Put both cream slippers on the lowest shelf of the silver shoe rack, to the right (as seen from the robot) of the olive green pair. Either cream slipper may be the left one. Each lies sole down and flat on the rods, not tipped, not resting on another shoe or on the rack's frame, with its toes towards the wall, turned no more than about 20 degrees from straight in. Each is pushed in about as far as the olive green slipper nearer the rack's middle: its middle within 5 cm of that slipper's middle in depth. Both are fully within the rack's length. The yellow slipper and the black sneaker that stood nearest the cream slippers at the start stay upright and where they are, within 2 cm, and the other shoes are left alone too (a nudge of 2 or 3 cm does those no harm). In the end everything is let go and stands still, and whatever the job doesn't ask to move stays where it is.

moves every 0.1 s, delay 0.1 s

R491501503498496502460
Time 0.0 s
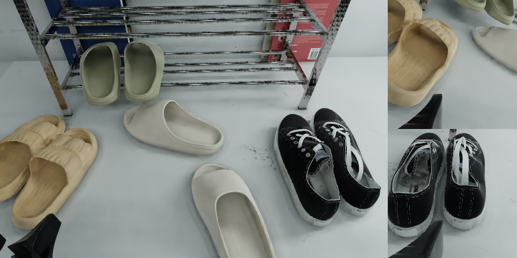C546 R588601292502536593600491501100 L442596292509531595591459504100

R482503506497491503460
R465504511495484505460
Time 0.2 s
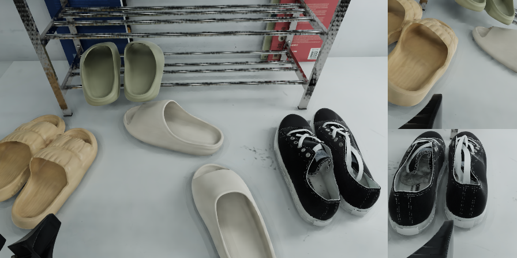C546 R586602292499539592600492505066 L442596292509531595591459504100

R453504514494478507478
R445505513494477508491
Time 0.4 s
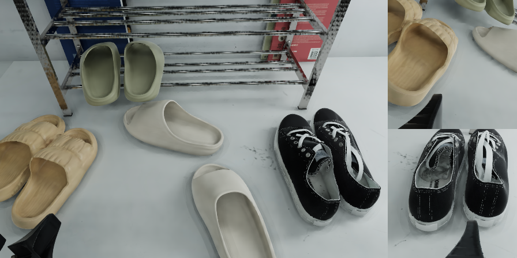C546 R578603294486543589598497518045 L442596292509531595591459504100

R443504512495478509500
R446503508497483507500
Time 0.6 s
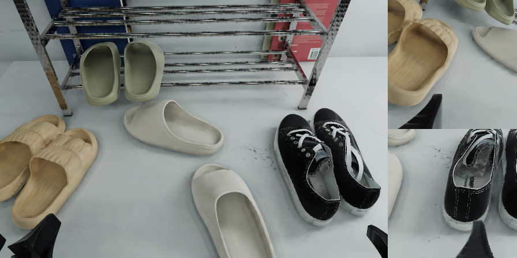C546 R569605295471547584595502532044 L442596292509531595591459504100

R450502506498487506500
R457497504500491506500
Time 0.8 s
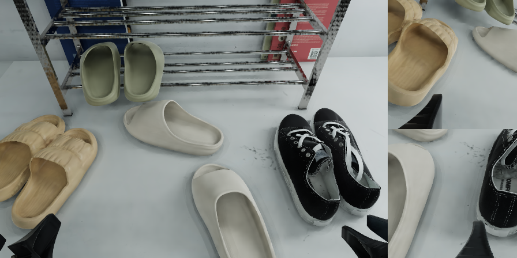C546 R560606296460548578590508542044 L442596292509531595591459504100

R472498503501498501500
R473498502501500499500
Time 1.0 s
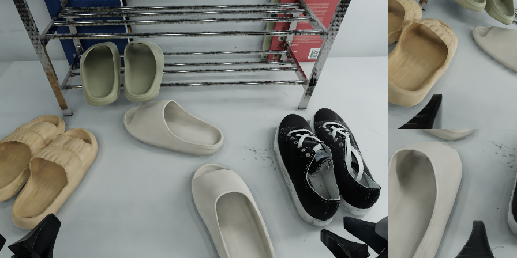C546 R553606295454547575588511547044 L442596292509531595591459504100

R468501499501501497500
R458501495501501497500
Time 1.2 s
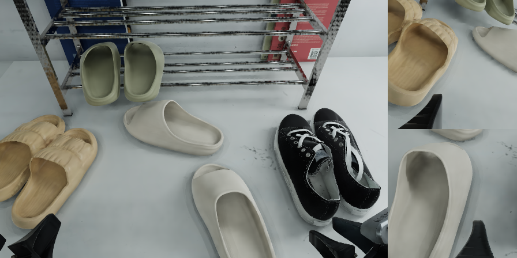C546 R548607295455549575588509547044 L442596292509531595591459504100

R448500488503504497500
R442500482504507497500
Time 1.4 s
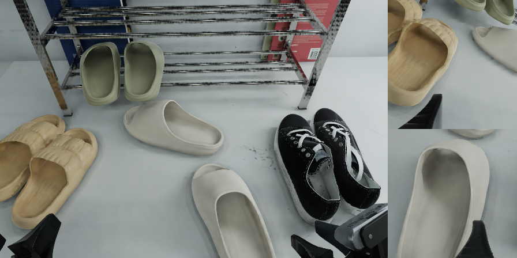C546 R539608293456550574587506548044 L442596292509531595591459504100

R445501479506509498500
R451502478507510498500
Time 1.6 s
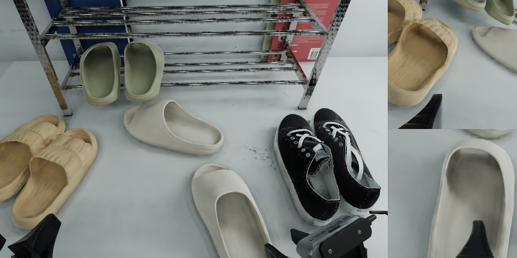C546 R529609289460549577589502545044 L442596292509531595591459504100

R462502481507508499500
R471501485506507499500
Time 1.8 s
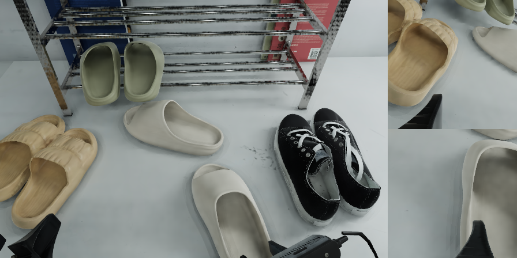C546 R521609285464547581591499541044 L442596292509531595591459504100

R485500492504505499500
R494499497502503500500
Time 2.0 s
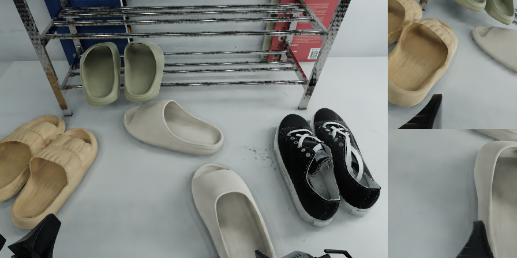C546 R518610283466545583592499538044 L442596292509531595591459504100

hold
hold
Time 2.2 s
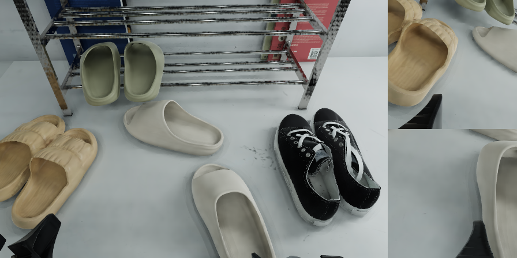C546 R518610283467545583593499537044 L442596292509531595591459504100

hold
hold
hold
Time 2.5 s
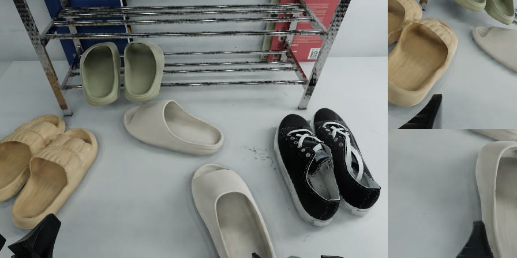C546 R518610283467545583593499537044 L442596292509531595591459504100

hold
hold
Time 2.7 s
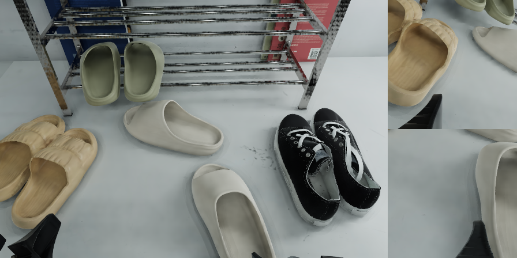C546 R518610283467544584593499537044 L442596292509531595591459504100

hold
R496507510501500499500
R493513519502501500500
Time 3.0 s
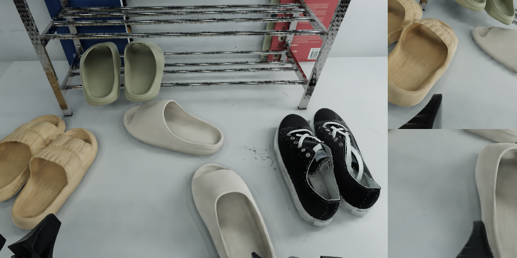C546 R517610284468544584593497537044 L442596292509531595591459504100

R488520529
R484525535501501502500
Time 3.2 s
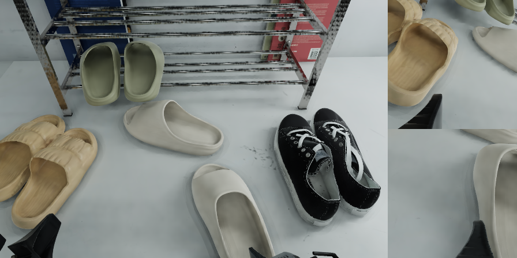C546 R516613288470542585593495536044 L442596292509531595591459504100

R485523531
R487520525
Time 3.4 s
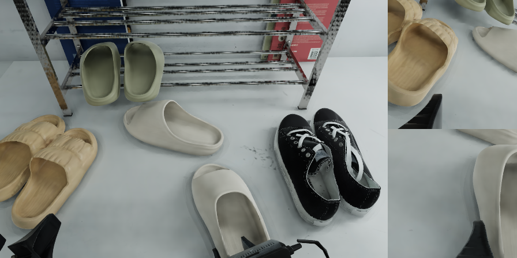C546 R514617294470541586594495535044 L442596292509531595591459504100

R490515518
R492512514499499502500
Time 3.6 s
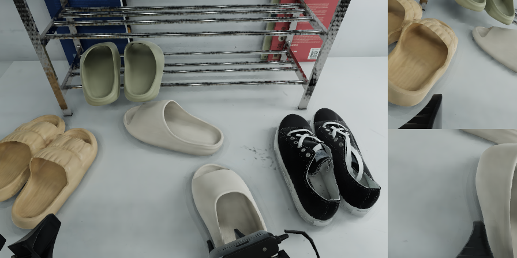C546 R513620298470541586594495535044 L442596292509531595591459504100

R495508508
R497504504
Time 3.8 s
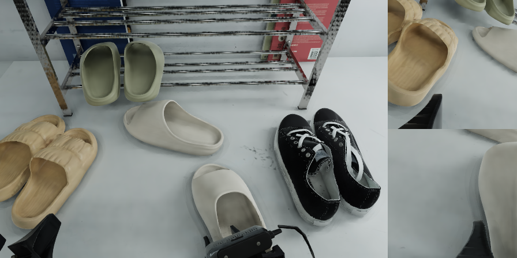C546 R512621299469541586593495536044 L442596292509531595591459504100

R498501502
R499501501
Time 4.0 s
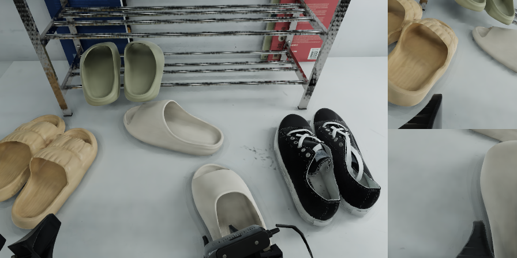C546 R512622299469541586593495536044 L442596292509531595591459504100

hold
hold
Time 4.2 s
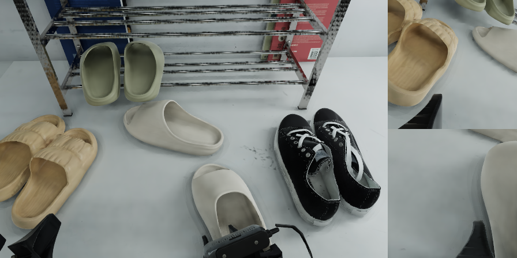C546 R511622299469541586593496536044 L442596292509531595591459504100

R500501501499500501460
R500501501499500501460
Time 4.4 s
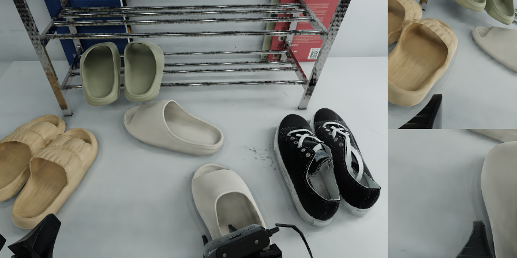C546 R511621300469541586593496536028 L442596292509531595591459504100

R500501500499500500472
R500501499499500500491
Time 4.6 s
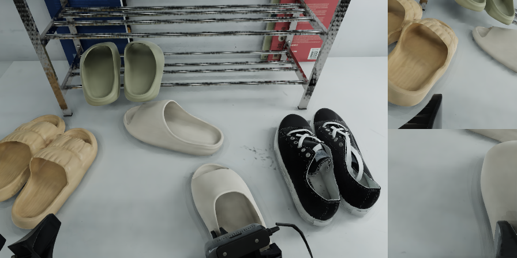C546 R511621300469541586594497535009 L442596292509531595591459504100

R501501499499500499492
R501501499499500499492
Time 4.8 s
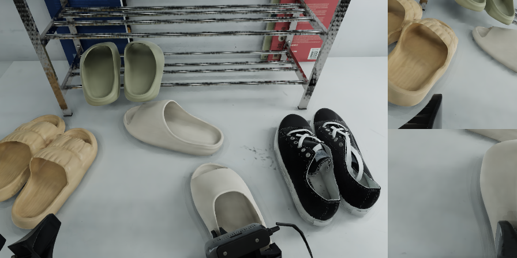C546 R511621300469541586594498535008 L442596292509531595591459504100

R500501499500500499492
R504494506500502499492
R508487514501503500492
R515474530501506500492
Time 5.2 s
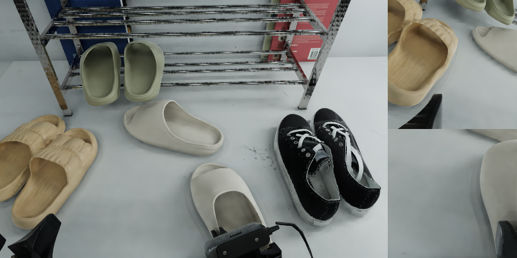C546 R512621301470542585594497535008 L442596292509531595591459504100

R520463543503509500492
R521458557504509500492
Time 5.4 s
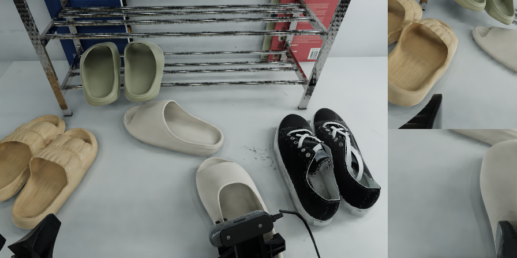C546 R515617307474543586595497530008 L442596292509531595591459504100

R520458566504509500493
R519462574503507500493
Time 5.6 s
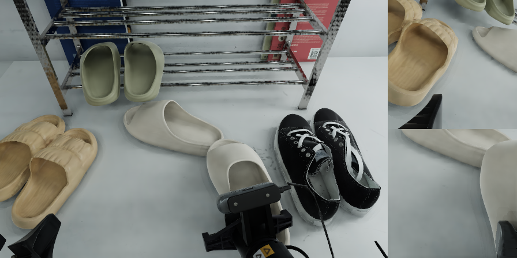C546 R519612318480543588597497524008 L442596292509531595591459504100

R517465578502506500493
R515469574502504500493
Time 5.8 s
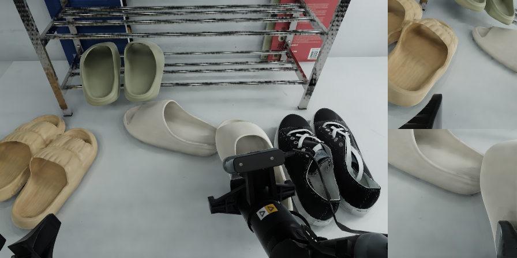C546 R522608331484544588598498519008 L442596292509531595591459504100

R513472568503503500493
R510479554503502499493
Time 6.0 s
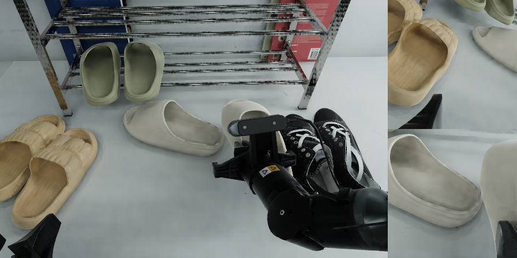C546 R525603342486544589599499516008 L442596292509531595591459504100

R508485544503501498493
R505490526502500498493
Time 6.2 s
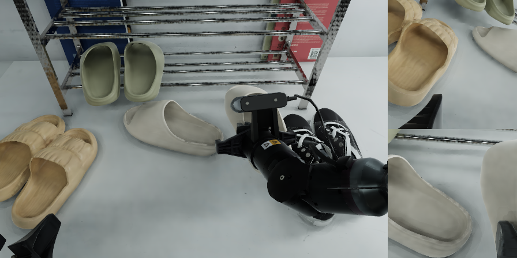C546 R526602350487544589599499515008 L442596292509531595591459504100

R502492513
R500492506503500499493
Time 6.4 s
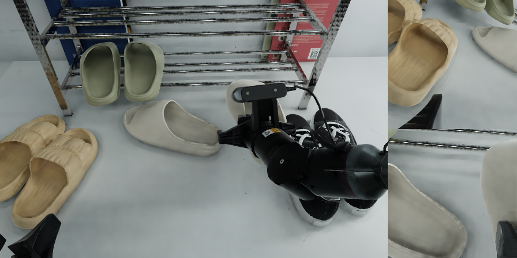C546 R527602352487545588599498516008 L442596292509531595591459504100

R499492504503500499493
R500492504504501499493
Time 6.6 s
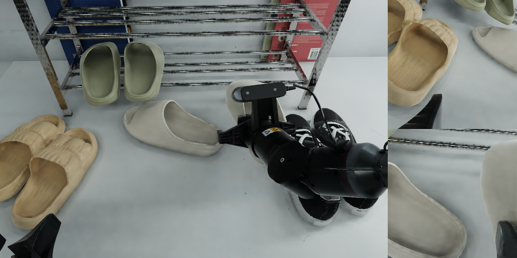C546 R527602352487545588599498516008 L442596292509531595591459504100

R500492504504501500493
R501493504503501500493
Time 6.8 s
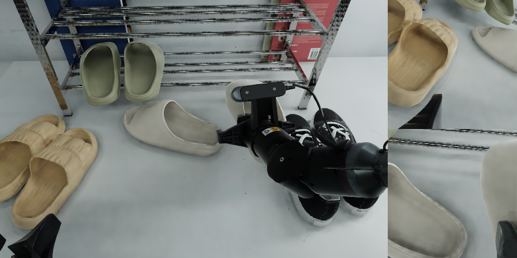C546 R527602353487544589599498516008 L442596292509531595591459504100

R500494503
R500495502
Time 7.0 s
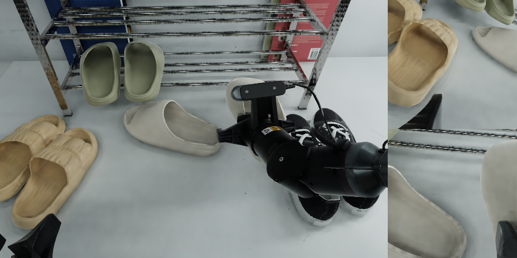C546 R527601353487543589599498516008 L442596292509531595591459504100

R501497501
hold
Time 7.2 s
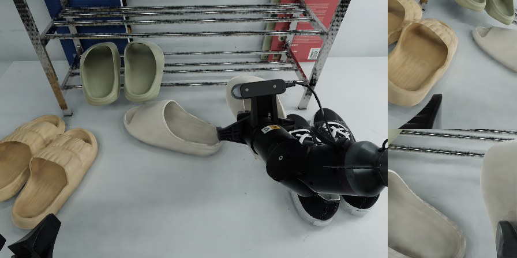C546 R527600353487542590599498515008 L442596292509531595591459504100

hold
hold
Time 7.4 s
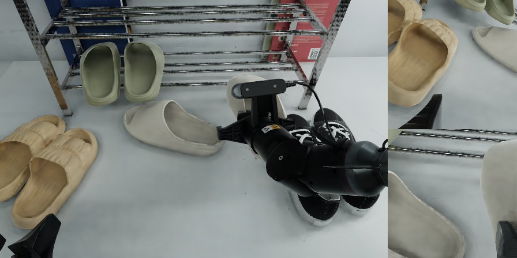C546 R527600353487542590599497515008 L442596292509531595591459504100

R502495514
R505490528501501499493
R512490550
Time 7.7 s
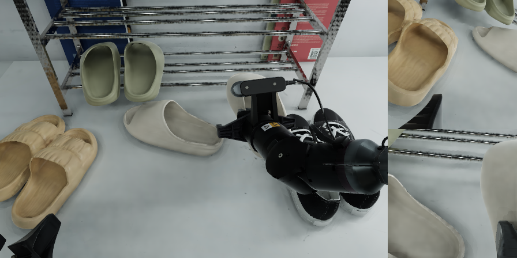C546 R527598357488541590599497515008 L442596292509531595591459504100

R517493564
R521498572499501500493
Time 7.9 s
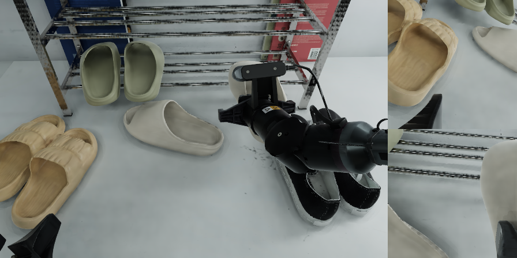C546 R530596368489540591599497513008 L442596292509531595591459504100

R521501573
R518506563
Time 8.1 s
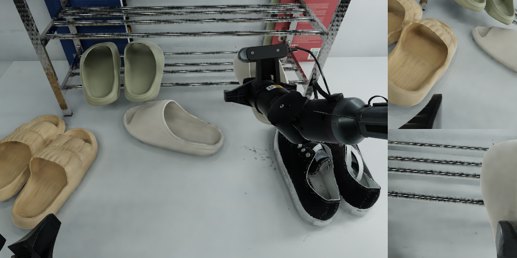C546 R534596381491540591599497511008 L442596292509531595591459504100

R514509553
R509514538497498500493
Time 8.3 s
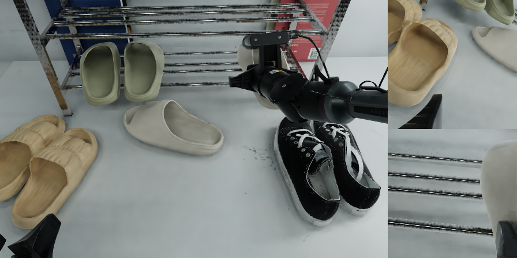C546 R537597391491539591599496512008 L442596292509531595591459504100

R505517528497498501493
R503516518497499501493
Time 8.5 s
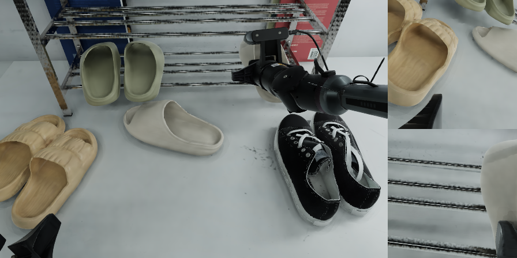C546 R539600397491540591599495512008 L442596292509531595591459504100

R502513512497499502493
R500507506
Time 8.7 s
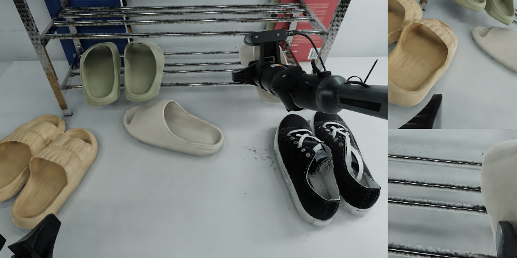C546 R539603399491542591599495512008 L442596292509531595591459504100

R499502503
hold
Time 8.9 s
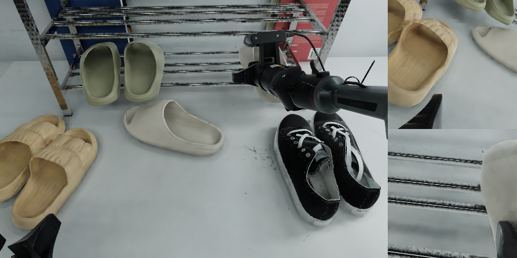C546 R539603400491542590599495512008 L442596292509531595591459504100

hold
hold
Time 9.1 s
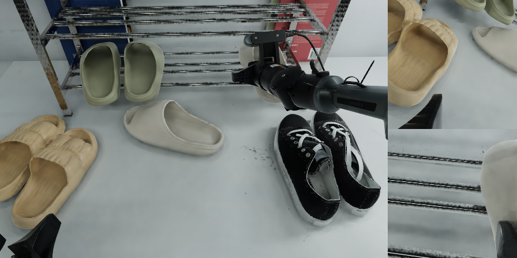C546 R539603400491542590599495512008 L442596292509531595591459504100

hold
hold
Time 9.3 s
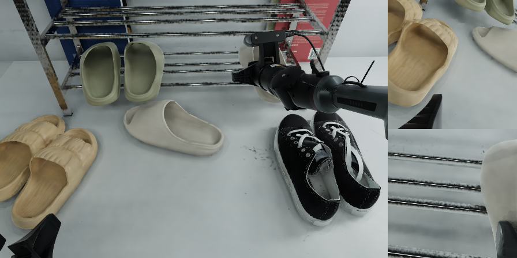C546 R539603400490542590599496513008 L442596292509531595591459504100

hold
hold
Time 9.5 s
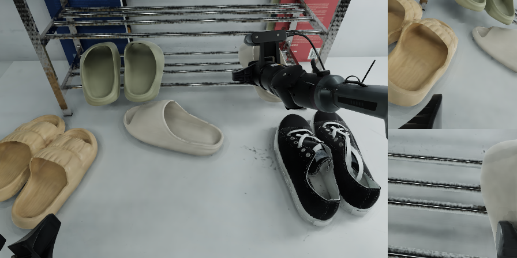C546 R539603400490542590599497513008 L442596292509531595591459504100

hold
hold
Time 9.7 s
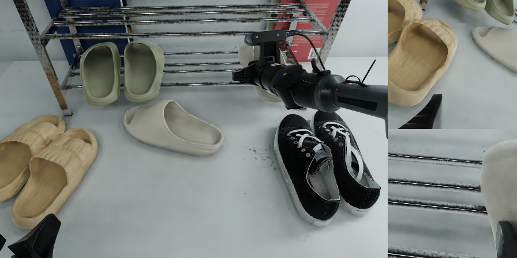C546 R539603400490542590599497513008 L442596292509531595591459504100

R500500499500500500529
R500501499500500500529
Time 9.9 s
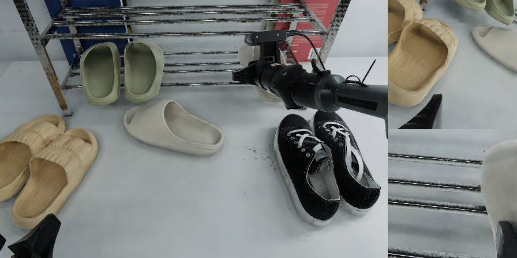C546 R539603400490542590599497513016 L442596292509531595591459504100

R500500499500500500520
hold
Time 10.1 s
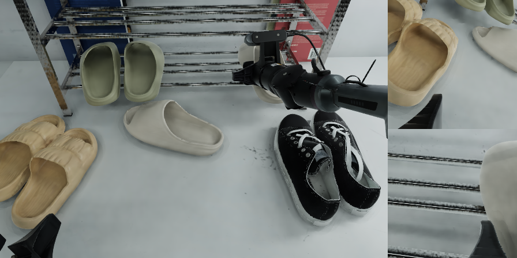C546 R539603400490542590599497513035 L442596292509531595591459504100

hold
hold
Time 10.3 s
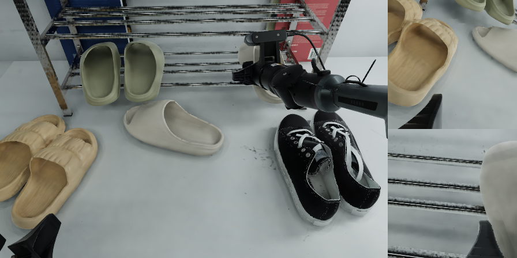C546 R539603400490542590599497513035 L442596292509531595591459504100

hold
R500492494498495498500
R500483488497490497500
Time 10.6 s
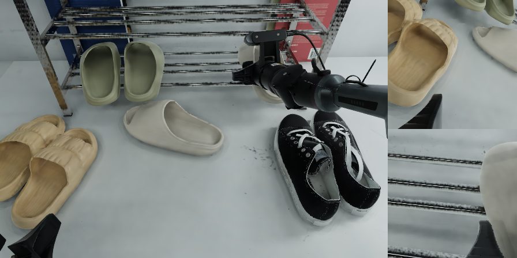C546 R539602400489543590599497514035 L442596292509531595591459504100

R497476479495482495500
R493473473495478495500
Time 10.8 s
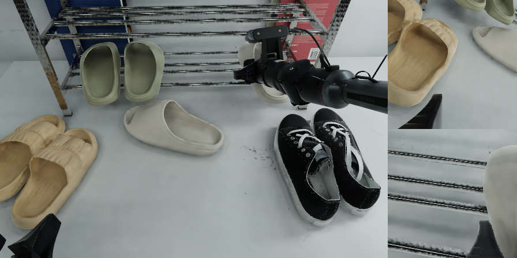C546 R539598397482545588597496522035 L442596292509531595591459504100

R482483468494472494500
R472494465494468494500
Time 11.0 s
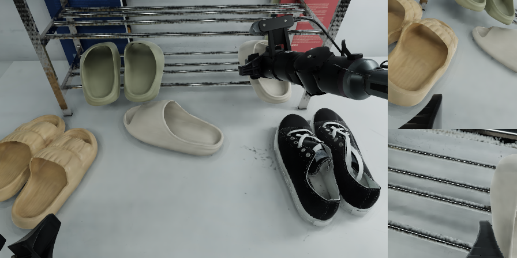C546 R537593392471548583593494536035 L442596292509531595591459504100

R464508463494465495500
R460517463493464497500
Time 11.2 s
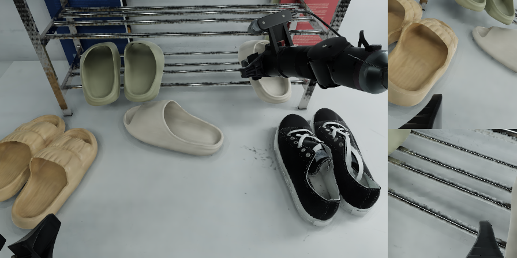C546 R532593386457552574584493553035 L442596292509531595591459504100

R459523464494464499500
R459527465494465500500
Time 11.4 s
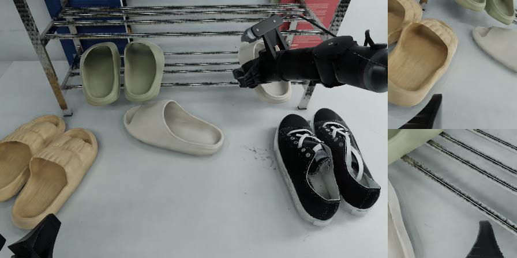C546 R526595380445555563572494569035 L442596292509531595591459504100

R463528470495468502500
R468527474496471503500
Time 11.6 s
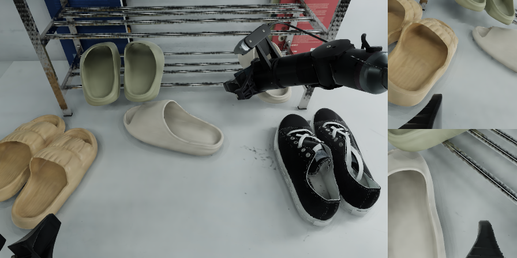C546 R519600375434557549558497582035 L442596292509531595591459504100

R477521482497477504500
R483517487498483504500
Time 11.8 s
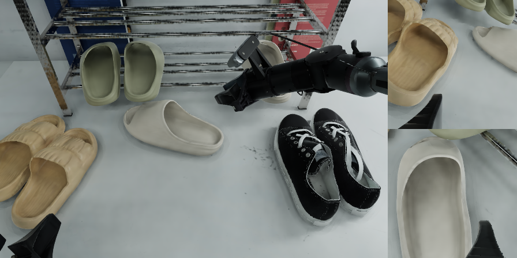C546 R515604371427557537545499589035 L442596292509531595591459504100

R490510493498490503500
R495504498499495502500
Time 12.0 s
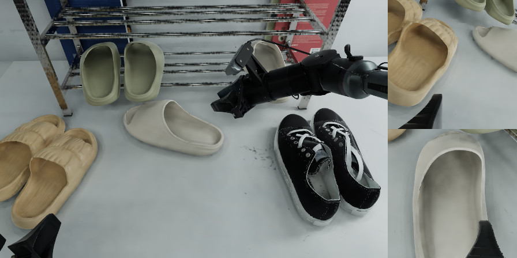C546 R514606369424556532539501592035 L442596292509531595591459504100

R497501501
R499501501
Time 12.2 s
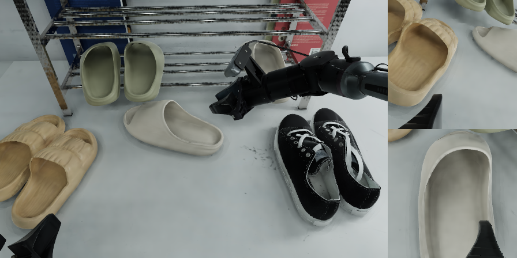C546 R513606369423556531538501593035 L442596292509531595591459504100

R499502501
R499503501
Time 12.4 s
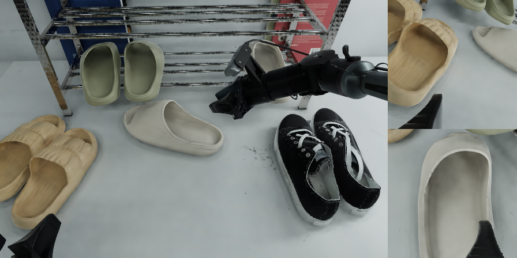C546 R513606369423556531538501593035 L442596292509531595591459504100

R499502501
hold
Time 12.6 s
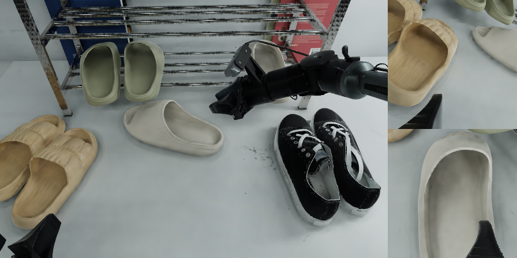C546 R513607369423556530537502593035 L442596292509531595591459504100

hold
hold
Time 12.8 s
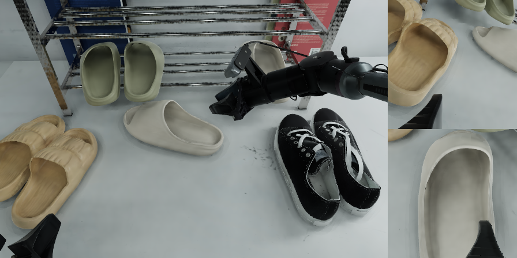C546 R513607369423556530537502593035 L442596292509531595591459504100

hold
hold
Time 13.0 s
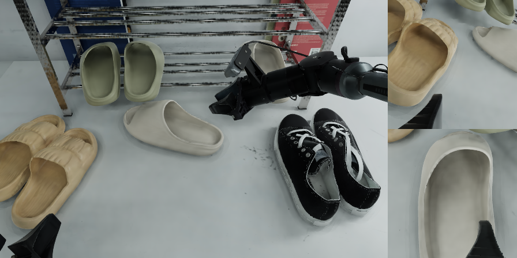C546 R513606369422556530537502593035 L442596292509531595591459504100

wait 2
R490508504500501501508
R481516508501501501508
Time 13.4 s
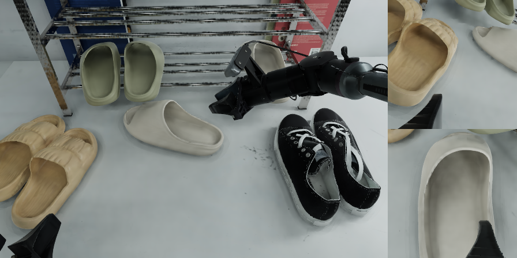C546 R513607370422555530537502593039 L442596292509531595591459504100

R469526513501502501500
R460533515501502501500
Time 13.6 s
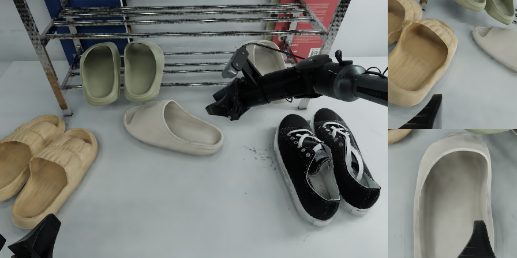C546 R509611372422554531538502592043 L442596292509531595591459504100

R462530514501502501500
R468525512502503501500
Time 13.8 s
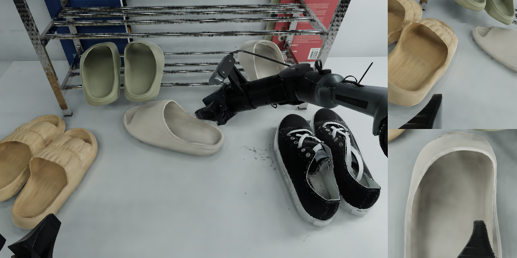C546 R502617374421554531538502592043 L442596292509531595591459504100

R478517509502503501500
R483511508502503501500
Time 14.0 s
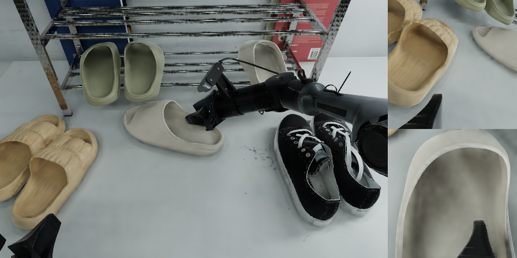C546 R498621375421553532539502592043 L442596292509531595591459504100

R490505505
R494501503
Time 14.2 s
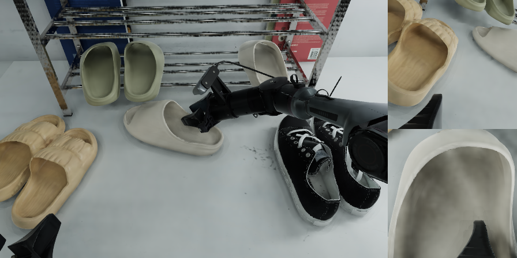C546 R497622376421552533540502592043 L442596292509531595591459504100

R497499502
R497499501
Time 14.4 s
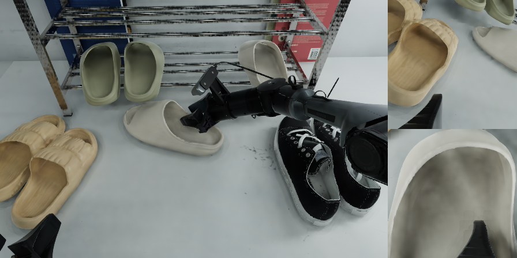C546 R497622376421552534540502591043 L442596292509531595591459504100

R497500501
R498500500
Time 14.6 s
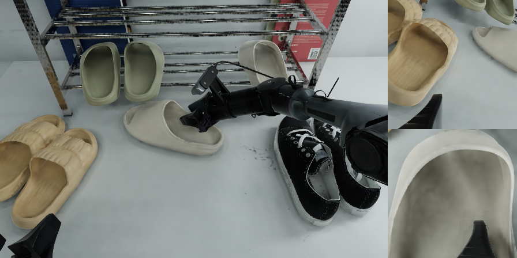C546 R496622376422552534541502591043 L442596292509531595591459504100

R498500500
hold
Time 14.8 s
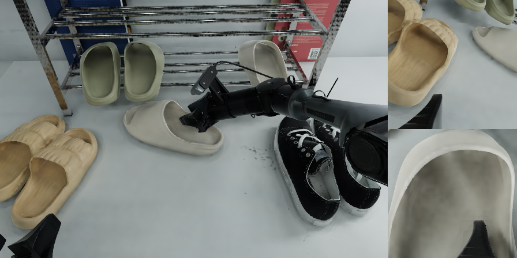C546 R496622377422552534541501591043 L442596292509531595591459504100

hold
hold
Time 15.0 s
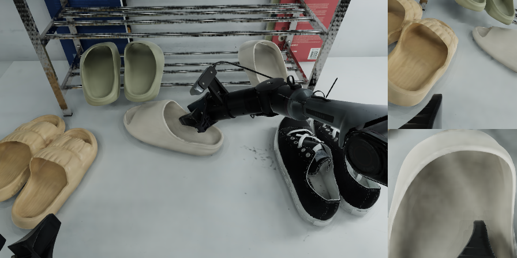C546 R496622377422552534541501591043 L442596292509531595591459504100

hold
R500500500500500500460
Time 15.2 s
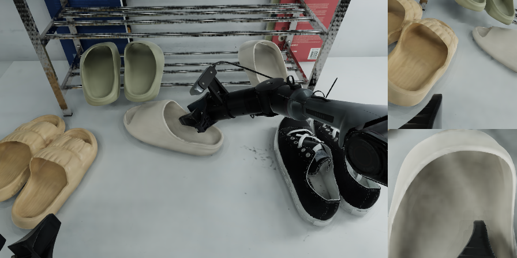C546 R496622377422552534541501591043 L442596292509531595591459504100

R500500500500500500460
R500500500500500500472
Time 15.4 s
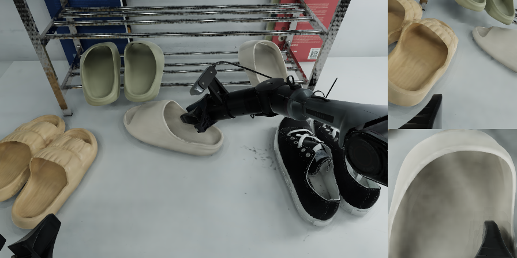C546 R496622377422552534541501591010 L442596292509531595591459504100

R500500500500500500490
R500500500500500500491
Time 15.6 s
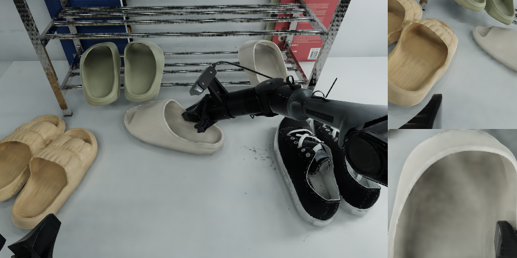C546 R496622377422552534541501591009 L442596292509531595591459504100

R500500500500500500491
R502495495498502498491
R505491490497504495491
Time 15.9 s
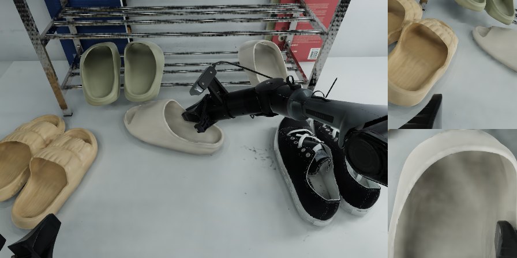C546 R496622376422552535541501591009 L442596292509531595591459504100

R511486482496505493491
R515482476495505493491
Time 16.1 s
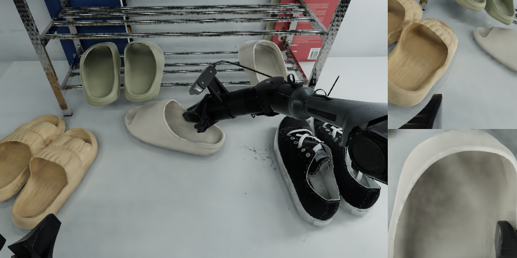C546 R497621374425556536544501590009 L442596292509531595591459504100

R521478471495504494491
R525474469496504496491
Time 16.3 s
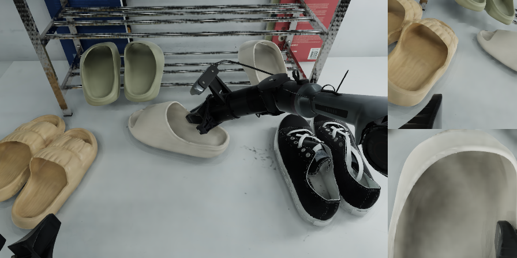C546 R500618369429561535546502589009 L442596292509531595591459504100

R530469469497507497491
R534466470498510498491
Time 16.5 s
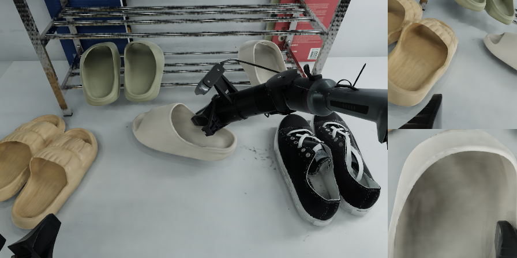C546 R504614363431563535547503588009 L442596292509531595591459504100

R535463484500515498491
R534462496501519499491
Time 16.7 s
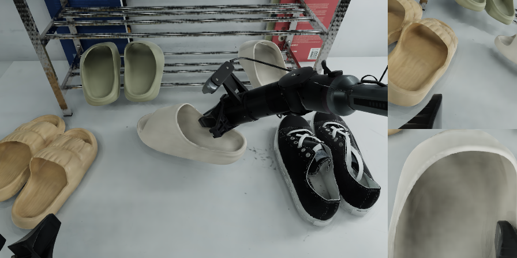C546 R509608358433564538552504585009 L442596292509531595591459504100

R528464512503523500491
R522467521503525500491
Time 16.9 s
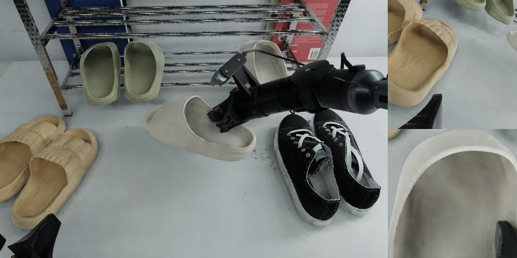C546 R513602359439564547562502578009 L442596292509531595591459504100

R515476523503522500491
R508481521503517501491
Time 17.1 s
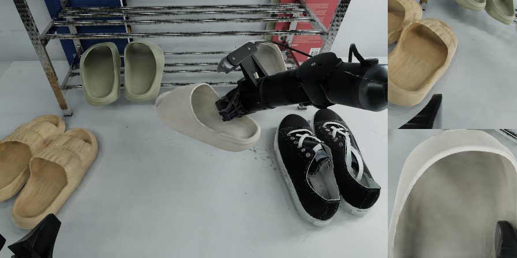C546 R517599363447564555572501569009 L442596292509531595591459504100

R503485514503510501491
R501488509503505501491
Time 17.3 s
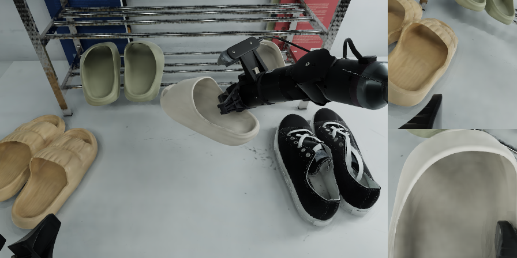C546 R517598365450564559577500564009 L442596292509531595591459504100

R501492505502503501491
R500493504502502501491
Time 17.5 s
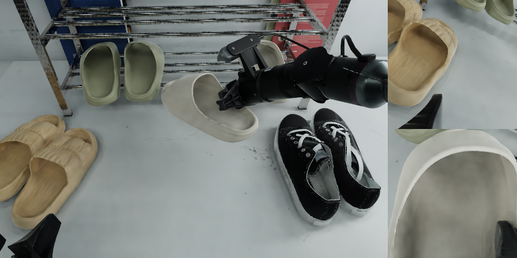C546 R517597366451564559577500563009 L442596292509531595591459504100

R500493504
R500493504
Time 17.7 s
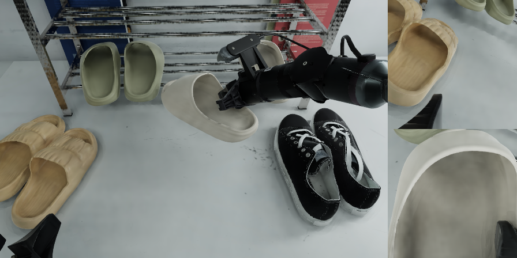C546 R517597366451564560578500563009 L442596292509531595591459504100

R501494504
R500495502
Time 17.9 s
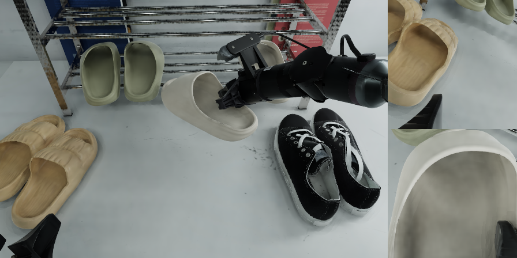C546 R517596366451563561578500563009 L442596292509531595591459504100

R500497501
R500498500
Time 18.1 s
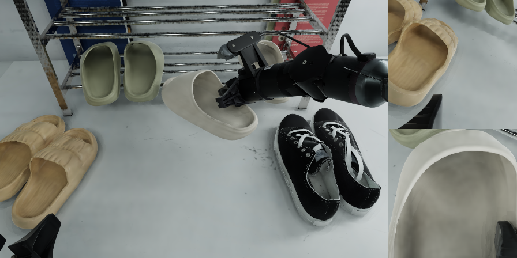C546 R517596367452563561578500562009 L442596292509531595591459504100

R500498500
hold
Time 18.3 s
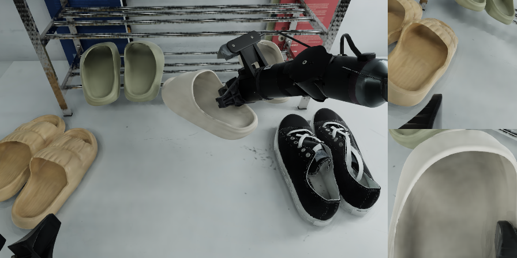C546 R517596367452563561578500562009 L442596292509531595591459504100

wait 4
R500497509503504501491
R500495519504509502491
R500496530506514503491
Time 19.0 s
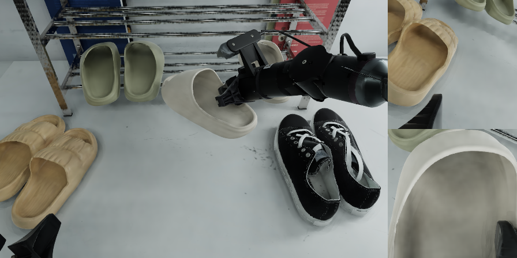C546 R517594369453560565580499559009 L442596292509531595591459504100

R500502536505516503491
R501508537504514503491
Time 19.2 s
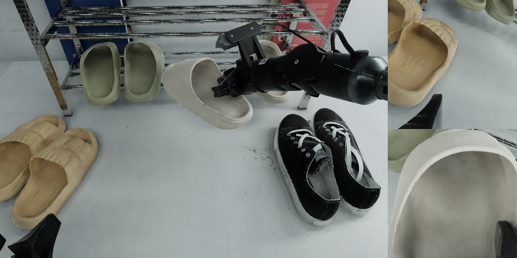C546 R517593375458557571585498552009 L442596292509531595591459504100

R501511537502513503491
R502511537501513502491
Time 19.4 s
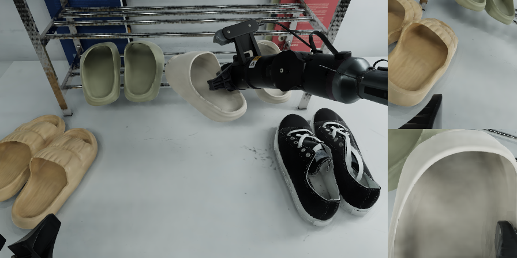C546 R517594381463555575589498545009 L442596292509531595591459504100

R502510536500514502491
R503510536500518502492
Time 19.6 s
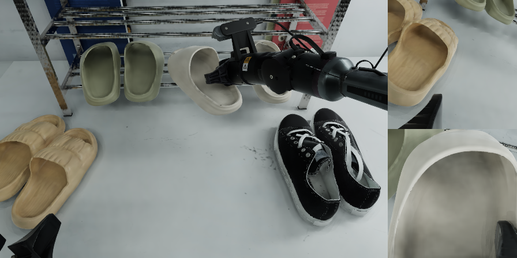C546 R517594387468553578592499538009 L442596292509531595591459504100

R504511536500522501491
R504516531500524500491
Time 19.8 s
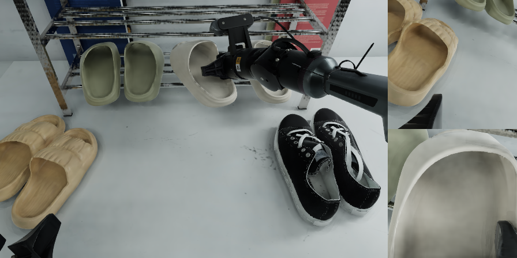C546 R517595394476552582596501528009 L442596292509531595591459504100

R505520525500524499492
R505523516499519498492
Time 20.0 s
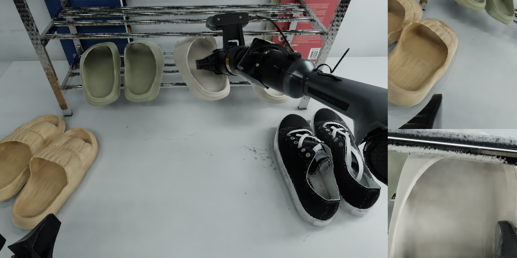C546 R516596398486551585599501515009 L442596292509531595591459504100

R506523510499516497492
R506520506498511497492
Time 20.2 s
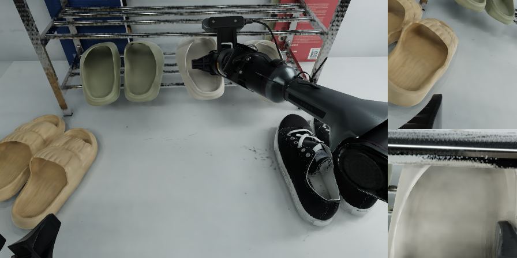C546 R516599400494551586600500507009 L442596292509531595591459504100

R507516504499509497492
R506511503499505497492
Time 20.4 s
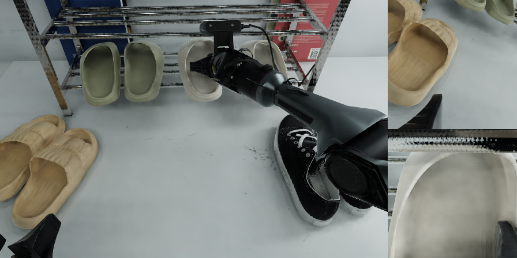C546 R516601401498551586600500502009 L442596292509531595591459504100

R506508501499503497492
R505507501499502497492
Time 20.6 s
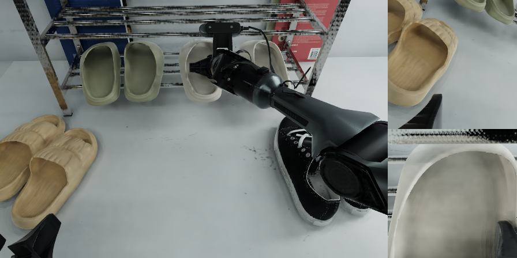C546 R517602401499551586600500501009 L442596292509531595591459504100

R505507500499502498492
R505507500499502498492
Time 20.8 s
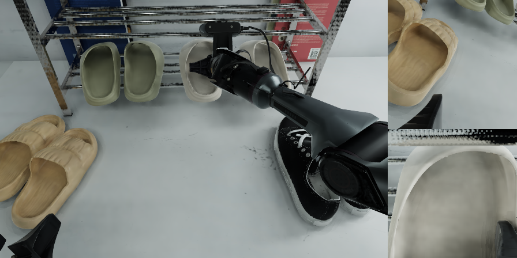C546 R517602401500551586600500501009 L442596292509531595591459504100

R505507500499502497492
R504507500499501498492
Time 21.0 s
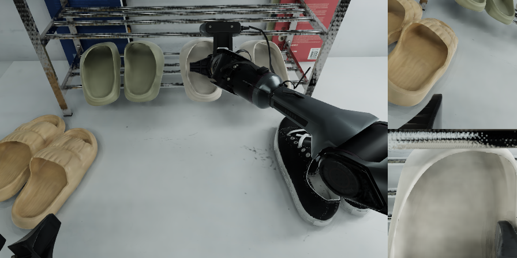C546 R517602401501551586600499500009 L442596292509531595591459504100

R502506500
R501502500
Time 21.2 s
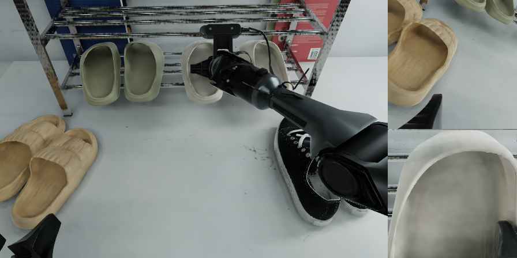C546 R517603401501552586600498499009 L442596292509531595591459504100

hold
hold
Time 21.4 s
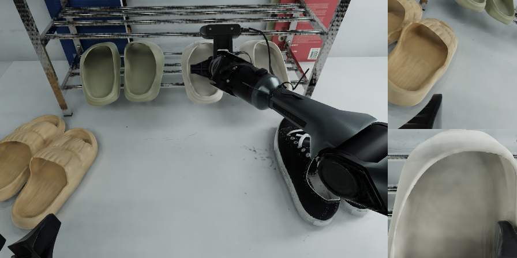C546 R518603401502552586600498499009 L442596292509531595591459504100

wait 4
R500501500500500499528
R500501500500500499528
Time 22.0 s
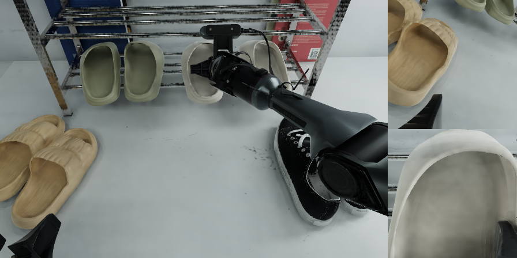C546 R518603401502552586600498499016 L442596292509531595591459504100

R500501500500500499519
hold
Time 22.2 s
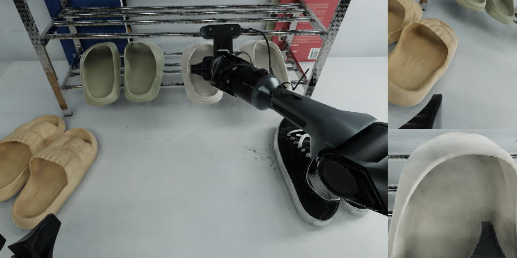C546 R518603401502551586600498499035 L442596292509531595591459504100

hold
hold
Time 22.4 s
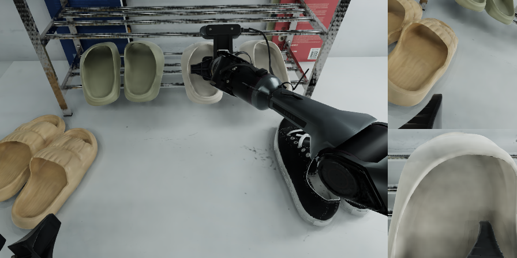C546 R518603401502551586600498499035 L442596292509531595591459504100

hold
R500493490
R499484480
R498475459499499500500
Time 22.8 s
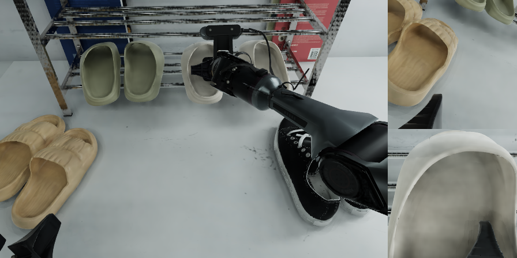C546 R518603399503552585600496499035 L442596292509531595591459504100

R498466443
R499468436500498501500
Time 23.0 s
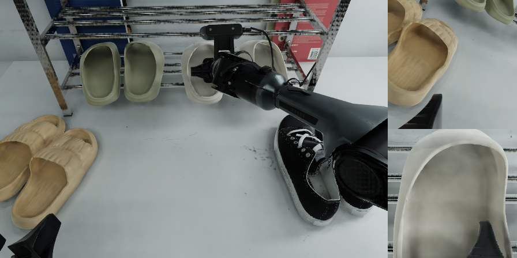C546 R518598390502553585600495500035 L442596292509531595591459504100

R500472436
R502481448500498502500
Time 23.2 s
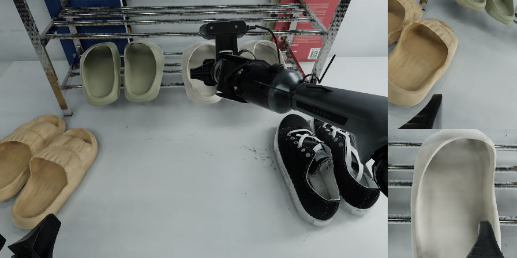C546 R517592379500553585600496502035 L442596292509531595591459504100

R503487459
R503493477
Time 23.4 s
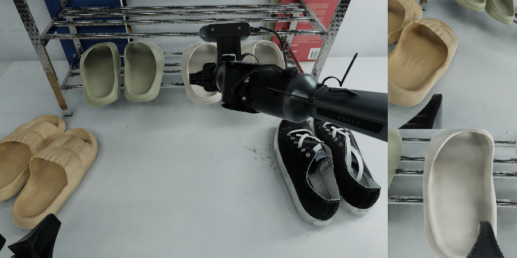C546 R517589372498552585600497504035 L442596292509531595591459504100

R503497490
R503500496
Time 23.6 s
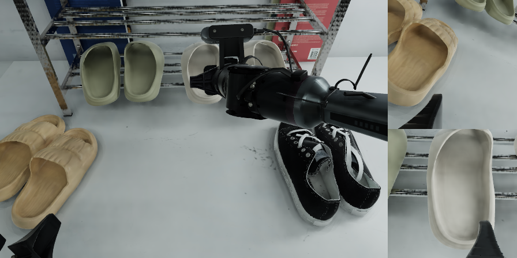C546 R517588370498552585600498504035 L442596292509531595591459504100

R503500498
R503500498
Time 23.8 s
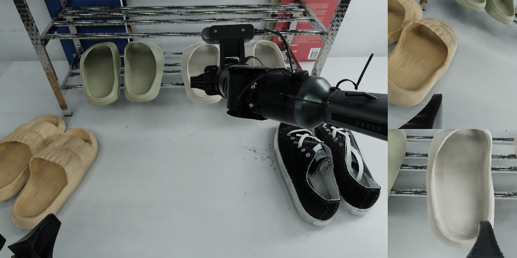C546 R517588370498552585600498504035 L442596292509531595591459504100

R502499498
R502499498
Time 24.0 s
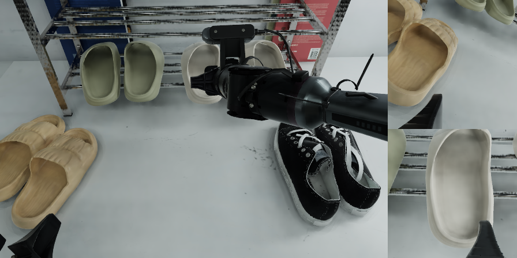C546 R517588369498552585600498504035 L442596292509531595591459504100

hold
hold
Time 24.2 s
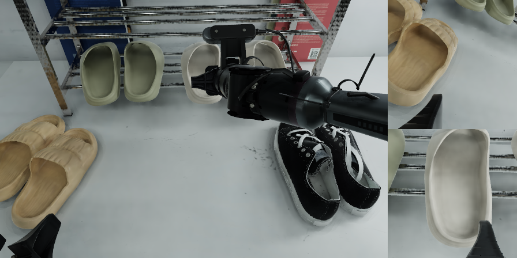C546 R518588369498552585600498503035 L442596292509531595591459504100

hold
hold
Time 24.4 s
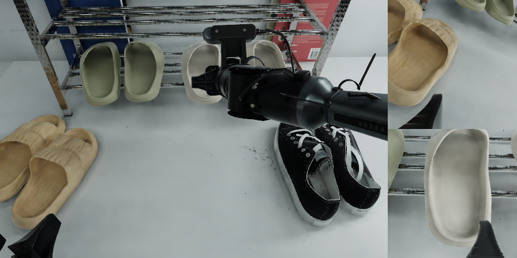C546 R518588369498552585600498503035 L442596292509531595591459504100

hold
hold
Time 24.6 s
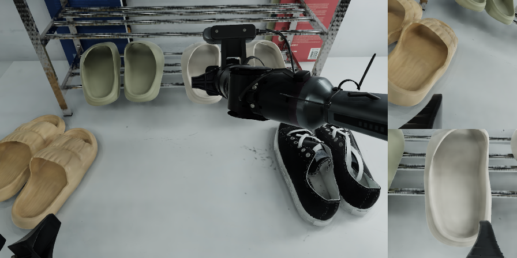C546 R518588369498552585600498503035 L442596292509531595591459504100

hold
hold
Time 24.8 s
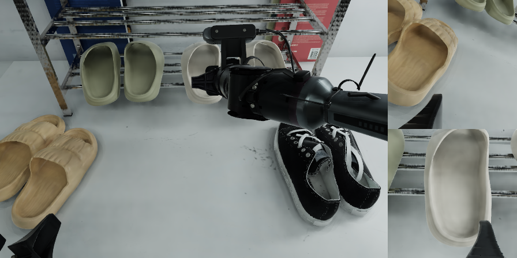C546 R518588369498552585600498503035 L442596292509531595591459504100

hold
hold
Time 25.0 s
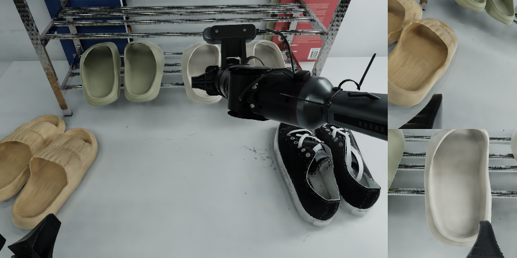C546 R518588369498552585600498503035 L442596292509531595591459504100

hold
hold
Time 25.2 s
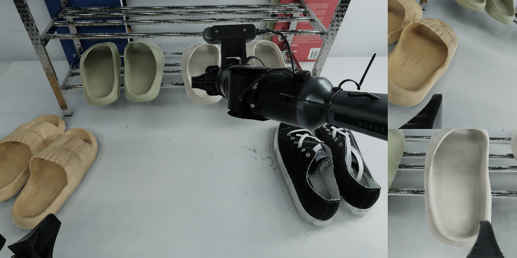C546 R518588369498552585600498503035 L442596292509531595591459504100

hold
hold
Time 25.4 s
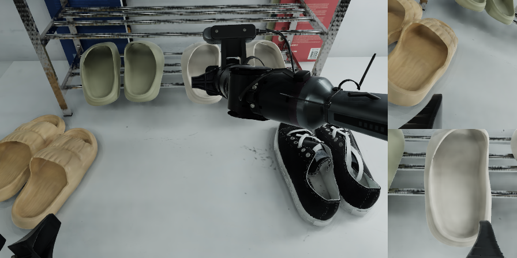C546 R518588369498552585600498503035 L442596292509531595591459504100

done
